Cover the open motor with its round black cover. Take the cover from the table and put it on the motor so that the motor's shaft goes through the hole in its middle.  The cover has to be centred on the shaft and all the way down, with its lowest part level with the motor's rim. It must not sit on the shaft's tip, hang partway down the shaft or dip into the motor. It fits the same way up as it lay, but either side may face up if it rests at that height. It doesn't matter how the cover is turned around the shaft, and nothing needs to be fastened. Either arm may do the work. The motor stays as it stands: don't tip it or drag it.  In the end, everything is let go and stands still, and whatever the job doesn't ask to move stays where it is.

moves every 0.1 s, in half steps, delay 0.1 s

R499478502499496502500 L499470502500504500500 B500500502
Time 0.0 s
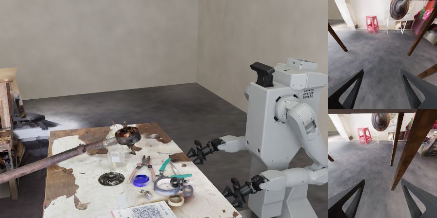C520 R540786776413536466464501593089e690778827 L579788664412537469467499594089e726779723 E500524

R497460501497494503500 L495442502501508498500
R496434505495490507500 L493408502498512499500
R495424509497488508500 L490388498498514499500
R495416507497486509500 L490382503498514499500
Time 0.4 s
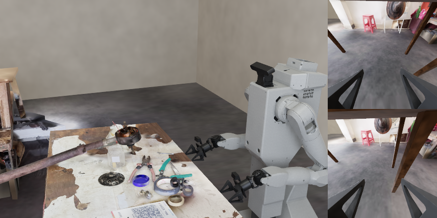C520 R539774777415531458457502590089e687778831 L579772665411539477475499597089e723780716 E500524

R494412506495486509500 L489380502497514501500
R494412506495484509500 L486382503497516501500
R492412505495484509500 L485382499498516499500e442514407
R492412505497486509500 L477380498498514499500e481466255
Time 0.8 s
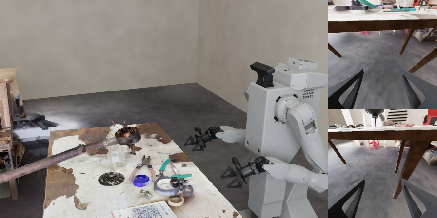C520 R538759779418525449448503585089e682779837 L578753666410541486484498599089e719781704 E500524

R494412504495486509500 L469378497496516501500
R494412504495486509500 L462378499496518494500e472382145
R493412508497486509500e444502537 L451358499498524489500e437346117
R492412505496486511500e439502539 L434330495496526488500e398314101
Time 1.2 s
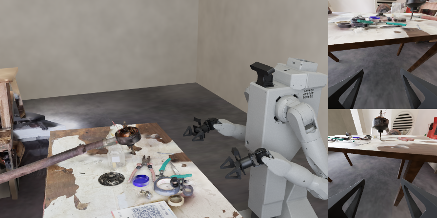C520 R538743780422519440440504580089e673780842 L575742666408538491489497599089e714779682 E500524

R495444502497490508500 L441348493495522485500e406310134
R496446501498490506500 L431332490494526483500e378288140
R498466499497494501500 L443356488494522481500e397286175
R494448504498492506500 L428338482492522480500e371270189
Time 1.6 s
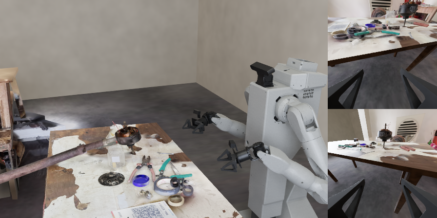C520 R537731781427514434433503574089e664780848 L569729668407538499498497600089e707770656 E500524

R497462503497496503500e470496523 L439360476492518480500e393272222
R496446505498492506500e456492533 L426342471490518479500e372264243
R497464503501494504500 L440364467492512482500e399272276
R494448504498492506500 L426348463492514482500e380270297
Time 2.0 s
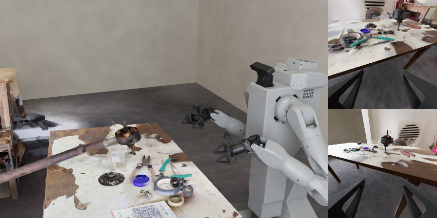C520 R536723782430511430430502571089e658779851 L563721669409541506505497600089e699759639 E500524

R496462501497494503500 L440366461491510484500e408282326
R497444503495492507500e454488532 L427348456493512485500e390284345
R497464501499494504500e469484540 L439366458494508487500e415296365
R495448507500492506500 L425346456494512487500e398294378
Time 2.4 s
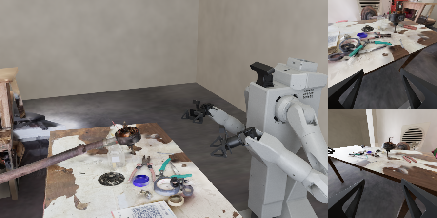C520 R536715782433507426426502567089e652778854 L558712669411544511511498599089e689745625 E500524

R494464504499496504500 L435364457494508487500e420306392
R496480501 L446380457495506490500e441316406
R497466501499494504500e467480537 L431358456495508490500e420316416
R497470501499494502500e471480538 L440372455496506492500e432340429
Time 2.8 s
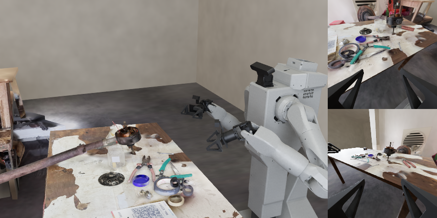C520 R536708782436504424423502564089e646776858 L553704669413547515516499599089e682733617 E500524

R497482501 L450388456496504494500e444364443
R496496501 L459402460498502495500e457384455
L469418463e469406463
L477434468e478428473
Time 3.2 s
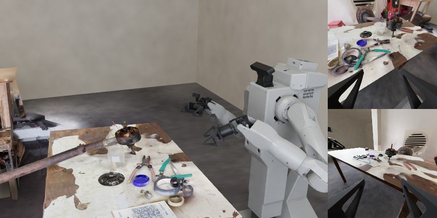C520 R536705783437504422422499563089e643774863 L548696667414549516518499598089e677723612 E500524

L484452475e487450483
L492468482e493472491
L495486490
L498502495
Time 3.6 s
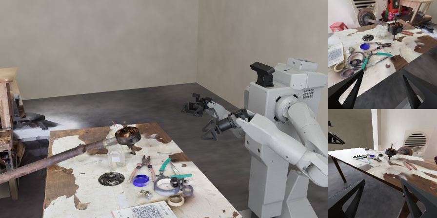C520 R536705783437504422422500563089e643774862 L546689664414549515518501598089e675716610 E500524

L498504495
L498502495
L498502495
L497502497
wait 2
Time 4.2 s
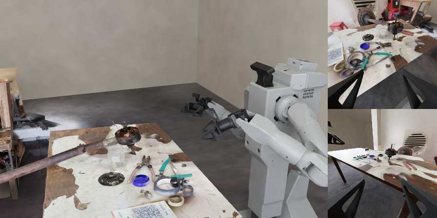C520 R536705783437504423423500563089e643774862 L546690664414549515518500598089e675716610 E500524

hold
B505500500
B510499500
B514499500
B518498500
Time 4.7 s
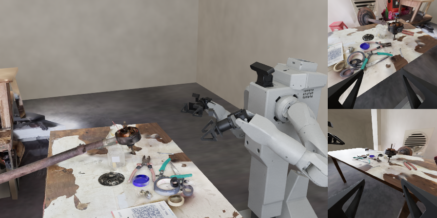C520 R535705782437504423423500563089e642774862 L545690663414549515518500598089e674716609 E500524

B519498500
B520497500
B520497500
B520497500
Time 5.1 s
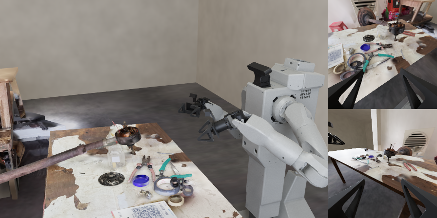C520 R530705781437504423423500563089e638774860 L540690662414549515518500598089e670716608 E500524

B520497500
B520497500
B520497500
B520497500
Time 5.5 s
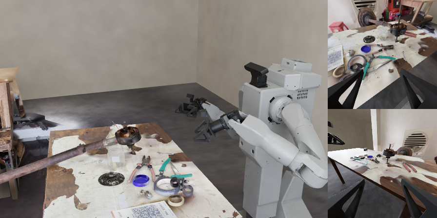C520 R525705780437504423423500563089e633774859 L536690661414549515518500598089e665716606 E500524

B520497500
B520497500
B519497500
B519497500
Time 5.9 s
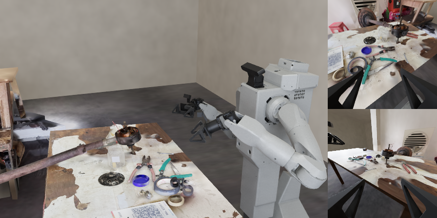C520 R520705778437504423423500563089e628774858 L531690659414549515518500598089e660716605 E500524

B519497500
B520497500
B520497500
B520497500
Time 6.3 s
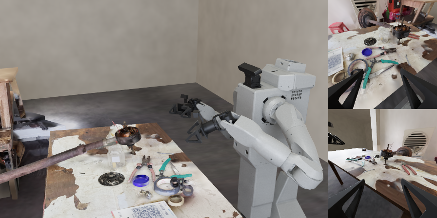C520 R516705777437504423423500563089e623774857 L526690658414549515518500598089e655716604 E500524

B520497500
B520497500
B520497500
B520497500
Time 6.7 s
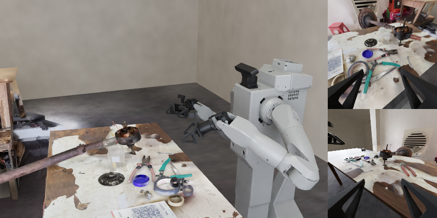C520 R510705776437504423423500563089e618774855 L520690657414549515518500598089e650716603 E500524

B520497500
B520497500
B519497500
B519497500
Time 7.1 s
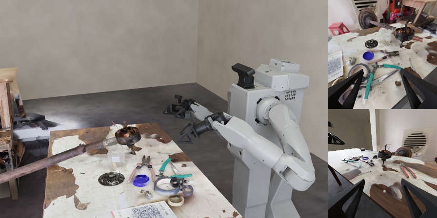C520 R506705775437504423423500563089e613774854 L516690656414549515518500598089e645716601 E500524

B519497500
B520497500
B520497500
B520497500
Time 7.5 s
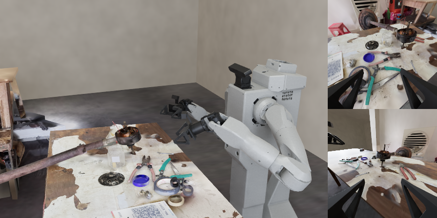C520 R501705773437504423423500563089e609774853 L512690655414549515518500598089e641716600 E500524

B520497500
B520497500
B520497500
B520497500
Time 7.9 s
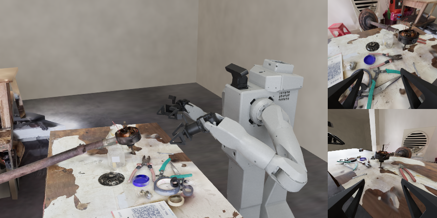C520 R496705772437504423423500563089e604774852 L507690653414549515518500598089e636716599 E500524

B520497500
B520497500
B519497500
B519497500
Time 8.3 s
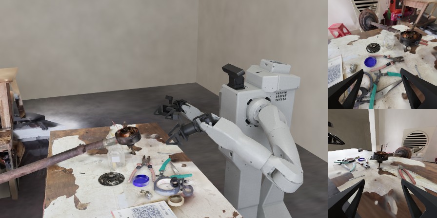C520 R491705771437504423423500563089e598774850 L501690652414549515518500598089e630716598 E500524

B519497500
B520497500
B520497500
B520497500
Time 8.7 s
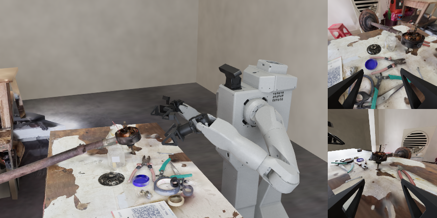C520 R487705770437504423423500563089e594774849 L497690651414549515518500598089e626716597 E500524

B520497500
B515497500
B510498500
B505499500
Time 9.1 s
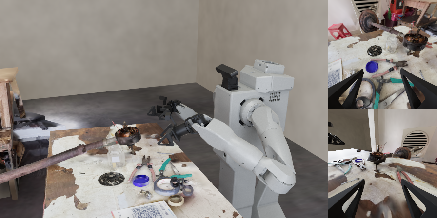C520 R482705769437504423423500563089e590774848 L493690650414549515518500598089e622716596 E500524

hold
hold
hold
L476508491499504497500
L450520484498508493500
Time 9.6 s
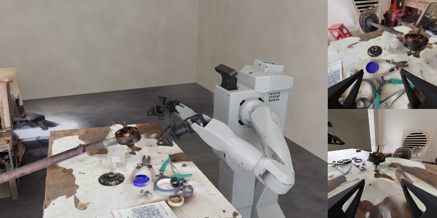C520 R482705768437504423423500563089e590774848 L491692650416551517519499598089e621714595 E500524

L433518473496508492494e466446488
L429504472496510494494e459442489
L429502472494510493500e456444492
L420510469495510492496e446446495
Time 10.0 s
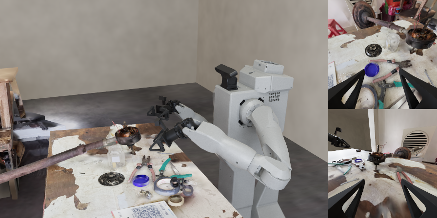C520 R482705768437504423423500563089e590774848 L482697647420556521525499597083e615709594 E500524

L412516466495512492500e438448501
L411516470495514492500e432452505
L407516470495514492495e424456509
L405514469495514492495e421456514
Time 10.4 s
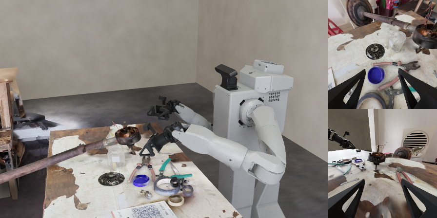C520 R482705768437504423423500563089e590774848 L470703642426562525532499595077e607702594 E500524

L410510473495512492500e422458514
L416510480495512492500e425460518
L421510484496512494500
L435506491498510495500
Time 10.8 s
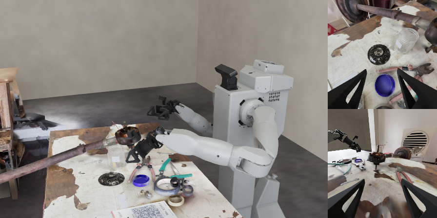C520 R482705768437504423423500563089e590774848 L454709638433568529540500592073e595696597 E500524

L449516499499504497492
L458524504498502499492e468476512
L466530507e476474508
L480516503
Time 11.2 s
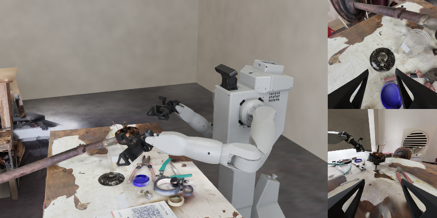C520 R482705768437504423423500563089e590774848 L447717637437571530542499591065e587693600 E500524

L482488504
L483494506
L486512503e490480503
L489518507e493476502
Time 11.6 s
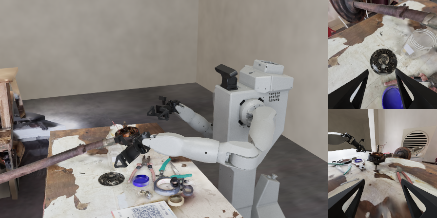C520 R482705768437504423423500563089e590774848 L443717638435569530542500591065e585691601 E500524

L492512505
L486488503
L487494506
L489506507e492482504
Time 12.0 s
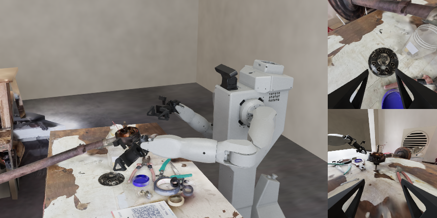C520 R482705768437504423423500563089e590774848 L442719638435570530542500591065e584689601 E500524

L494506504e495482502
L497496501
L495480502
L497488501
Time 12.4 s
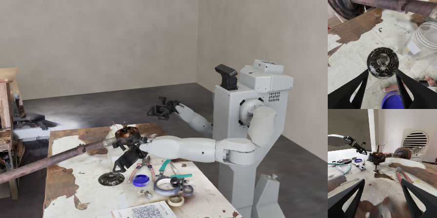C520 R482705768437504423423500563089e590774848 L442721639435570531542499591065e583688601 E500524

L498496499
hold
hold
L486518508
L476536514
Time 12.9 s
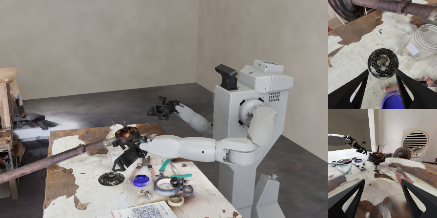C520 R482705768437504423423500563089e590774848 L441720639435569531542500591065e582688602 E500524

L479532516
L485538518
L484534513
L482530508
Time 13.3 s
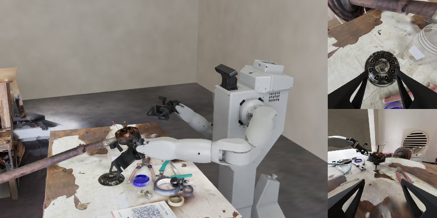C520 R482705768437504423423500563089e590774848 L436726642434569531542500591065e579690604 E500524

L486526508
L490522509
L491518507
L492516504
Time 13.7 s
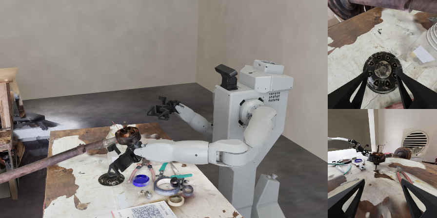C520 R482705768437504423423500563089e590774848 L434729643434569531542500591065e576691605 E500524

L495514502
L495516502
L492516504
L492518504
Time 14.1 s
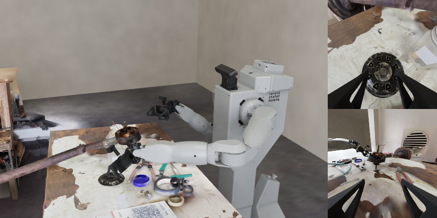C520 R482705768437504423423500563089e590774848 L433731643434569531542500591065e575692606 E500524

L496512505
L499508502
L501504498
L501504498
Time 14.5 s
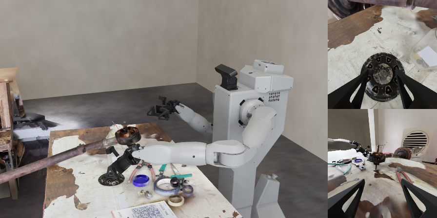C520 R482705768437504423423500563089e590774848 L432733644435569531542500591065e574693607 E500524

hold
hold
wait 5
L500504500500500500493
L500510500500500500493
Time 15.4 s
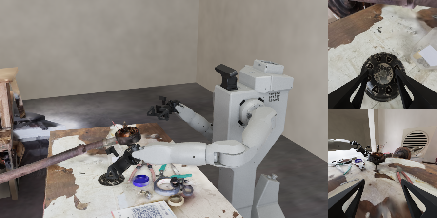C520 R482705768437504423423500563089e590774848 L432733644435569531542500591062e574693607 E500524

L500510500500500500468
L501506503501500498473
L501502498500500500484
L501500498500500500483
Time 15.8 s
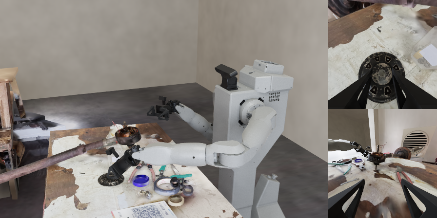C520 R482705768437504423423500563089e590774848 L432734644435569531543499590048e574693607 E500524

L500500500500500500483
L501482498
L501464498
L499432496
L498406495
L492372497
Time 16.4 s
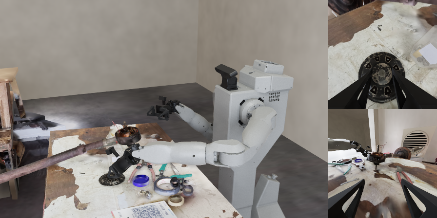C520 R482705768437504423423500563089e590774848 L433730643437572530542499591048e574690607 E500524

L491356495502500507490
L493356502
L495362509
L494378534502500501490e485434512
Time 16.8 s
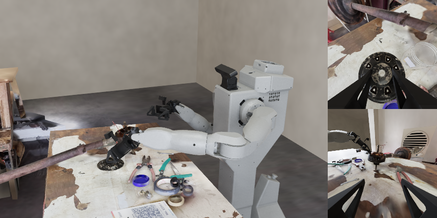C520 R482705768437504423423500563089e590774848 L433705642436571530541499591048e572680607 E500524

L493388559503502499490e476432519
L492404580
L492420586502504501490
L495446579
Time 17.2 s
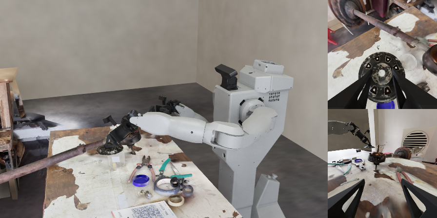C520 R482705768437504423422500563089e590774848 L431691653437572530541498591048e569672610 E500524

L497458573501502496490e481444523
L497450571e485432524
L496432569501502503490
L495430556502504505490
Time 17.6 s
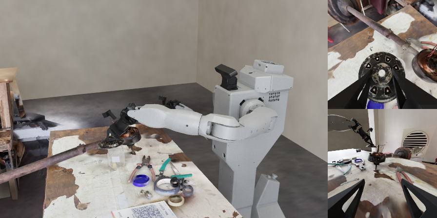C520 R482705768437504423422500563089e590774848 L431689664441575530540496591048e565665614 E500524

L496448545
L498468535
L498474533502500501490
L500472530
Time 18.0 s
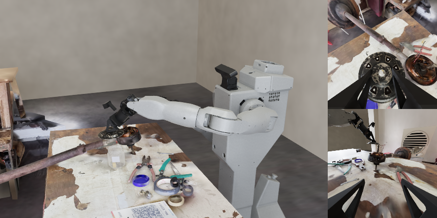C520 R482705768437504423422500563089e590774848 L430685672441575531542495591048e563659617 E500524

L500466528
L499468525
L500472523502502501490
L501476522
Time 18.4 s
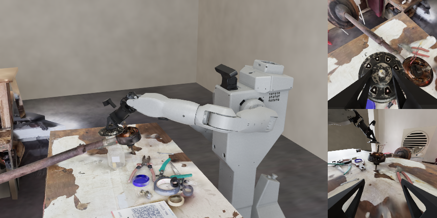C520 R482705768437504423422500563089e590774848 L430682675442575531542495591048e562657619 E500524

L500472523
L499468519
L500474511
L501482504
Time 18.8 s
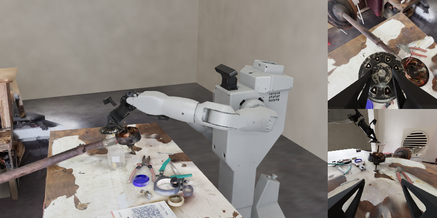C520 R482705768437504423422500563089e590774848 L430680678442575532542494590048e561655620 E500524

L501484504
L501484504
L501484504
L501488504
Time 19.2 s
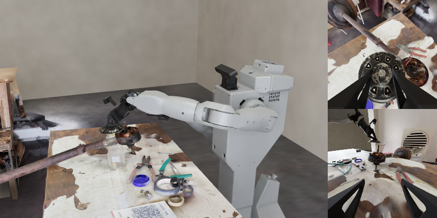C520 R482705768437504423422500563089e590774848 L430680678442575532542494590048e561655620 E500524

L499494502
L499498502
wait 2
L508498524501500496490
L516496550503500492490
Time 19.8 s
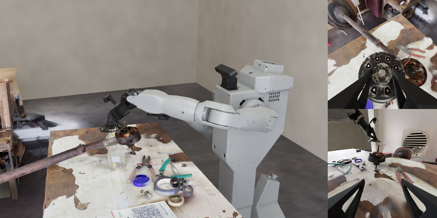C520 R482705768437504423422500563089e590774848 L431679678442575532541493591048e561653621 E500524

L521490571501502492490
L523484587500504494490
L519486571499502496490
L518492562500502494490
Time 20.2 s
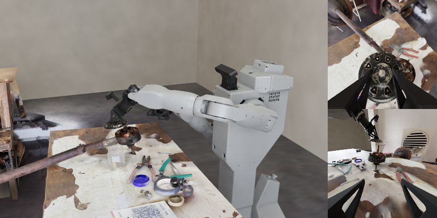C520 R482705768437504423422500563089e590774848 L435677693446577534542490590048e560647625 E500524

L521500565501502492490
L516496555
L517494553501500496490
L516498549502500494490
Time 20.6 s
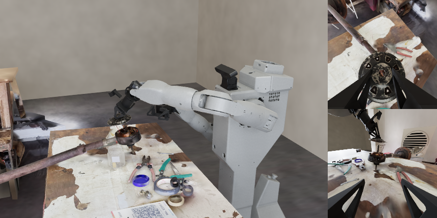C520 R482705768437504423422500563089e590774848 L438677703449579534541487590048e558643629 E500524

L515502542
L511508529
L508514518499500497490
L508518514e489532494
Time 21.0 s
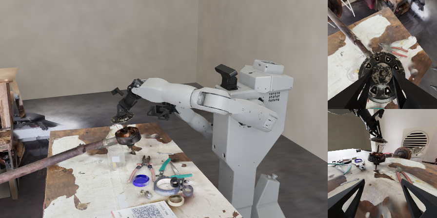C520 R482705768437504423422500563089e590774848 L441678711451580534541487590048e557643631 E500524

L504512506e490532492
L505516504
L503532491
L503524492
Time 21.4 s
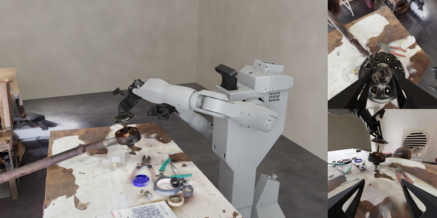C520 R482705768437504423422500563089e590774848 L442681712452581535541486590048e556646630 E500524

L503516497e496532488
L503512497e495532490
L503512497
L503518492
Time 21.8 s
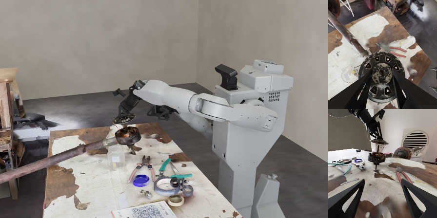C520 R482705768437504423422500563089e590774848 L442682712451580535541485590048e555649629 E500524

L502508494
hold
hold
hold
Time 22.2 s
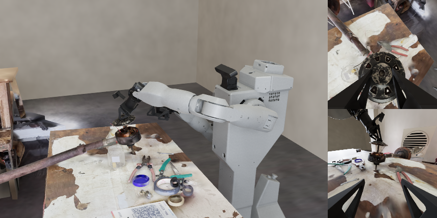C520 R482705768437504423422500563089e590774848 L442683711452580535541486590048e555650629 E500524

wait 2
L503508499
L503516497
L503522497
L503526499e496536488
L504526499e495540490
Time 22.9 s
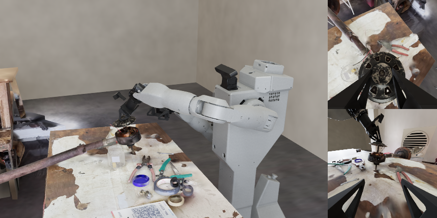C520 R482705768437504423422500563089e590774848 L443685711451580534541487590048e555652628 E500524

L504524501
L503532497
L503522499
L502512501
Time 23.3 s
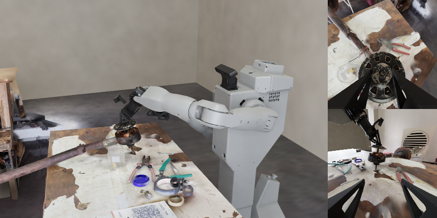C520 R482705768437504423422500563089e590774848 L443689711452581535541486590048e555656626 E500524

L502516501
L500516500e498520495
L500512500e497518497
L500508500
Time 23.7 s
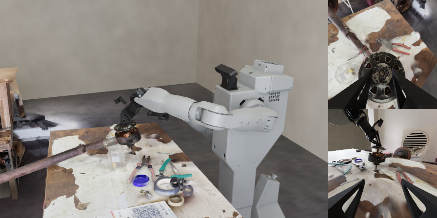C520 R482705768437504423422500563089e590774848 L444691711451580535541486590048e555657626 E500524

L501508498
L501504498
L501504498
L501504498
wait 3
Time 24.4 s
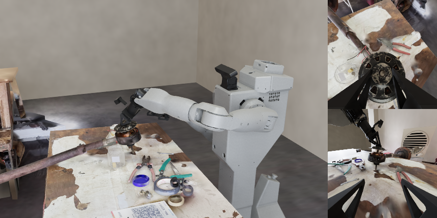C520 R482705768437504423422500563089e590774848 L444692711452580535541486590048e555659626 E500524

hold
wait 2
L504512501
L508526503
L506524502
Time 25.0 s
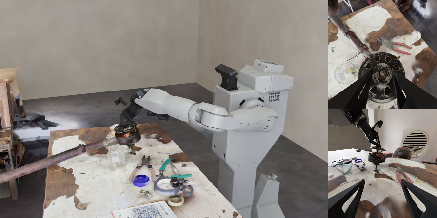C520 R482705768437504423422500563089e590774848 L445693711451580534541486590048e555659625 E500524

L504522501
L504520501
L503514503
L503510503
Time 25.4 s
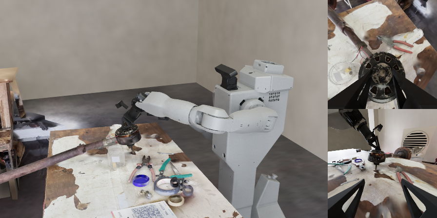C520 R482705768437504423422500563089e590774848 L446698711452581534541486590048e555661624 E500524

L501512503e499518496
L501512503e499520496
L501510503
L504516501
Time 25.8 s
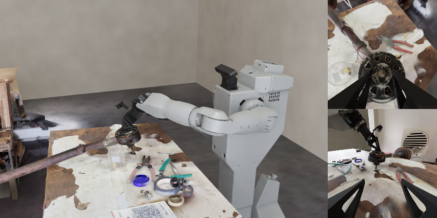C520 R482705768437504423422500563089e590774848 L446700712451580534540486590048e555663624 E500524

L504514501
L504512501
L504510501
L504508501
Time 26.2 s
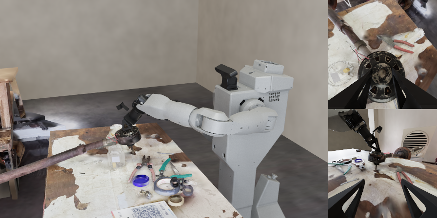C520 R482705768437504423422500563089e590774848 L446699712451580534540486590048e555664623 E500524

L502506501
L502506501
L504508501
L501506503
L501504503
L501504503
L502504501
hold
L501502503500502500519
L501502503500502500519
L502502501500500500517
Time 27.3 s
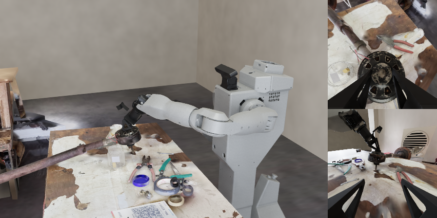C520 R482705768437504423422500563089e590774848 L446700712451580535541485590063e555664623 E500524

L497496497
L499496497
hold
hold
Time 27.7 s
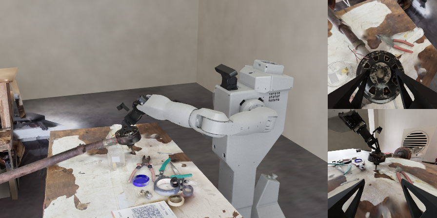C520 R482705768437504423422500563089e590774848 L446700712451580535541486590066e556663623 E500524

L494478498
L491458495
L502430488
L511410483
L526396475501500503505
L534392466501500503505
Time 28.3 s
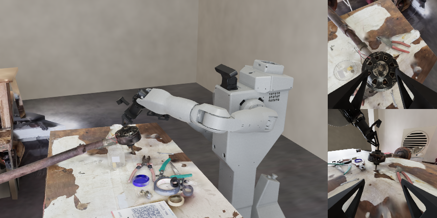C520 R482705768437504423422500563089e590774848 L448687710451580535541485590067e558656623 E500524

L524424470e544420491
L514452486e524454498
L507476498
L503502503
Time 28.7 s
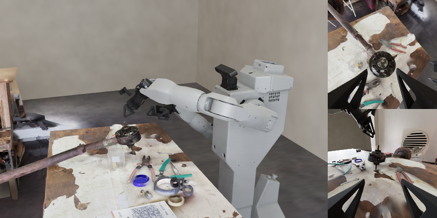C520 R482705768437504423422500563089e590774848 L450675705449579535541486590069e564645622 E500524

L504510501
L501504503
L503500503
hold
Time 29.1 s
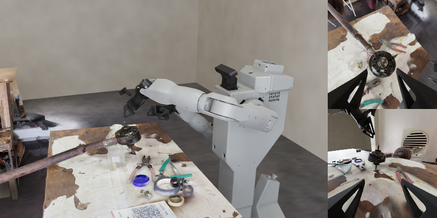C520 R482705768437504423422500563089e590774848 L451677705450579535541486590070e564645622 E500524

hold
hold
hold
hold
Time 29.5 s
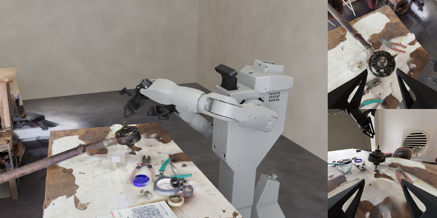C520 R482705768437504423422500563089e590774848 L451677705450579535541486590070e564645622 E500524

hold
hold
hold
hold
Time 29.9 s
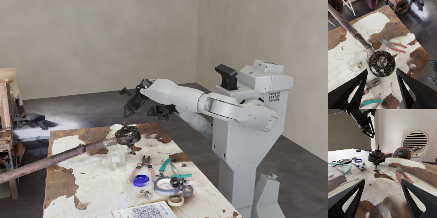C520 R482705768437504423422500563089e590774848 L451677705450579535541486590070e564645622 E500524

hold
hold
hold
hold
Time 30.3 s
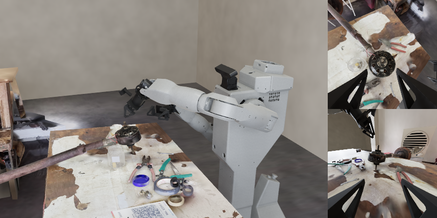C520 R482705768437504423422500563089e590774848 L451677705450579535541486590070e564645622 E500524

done
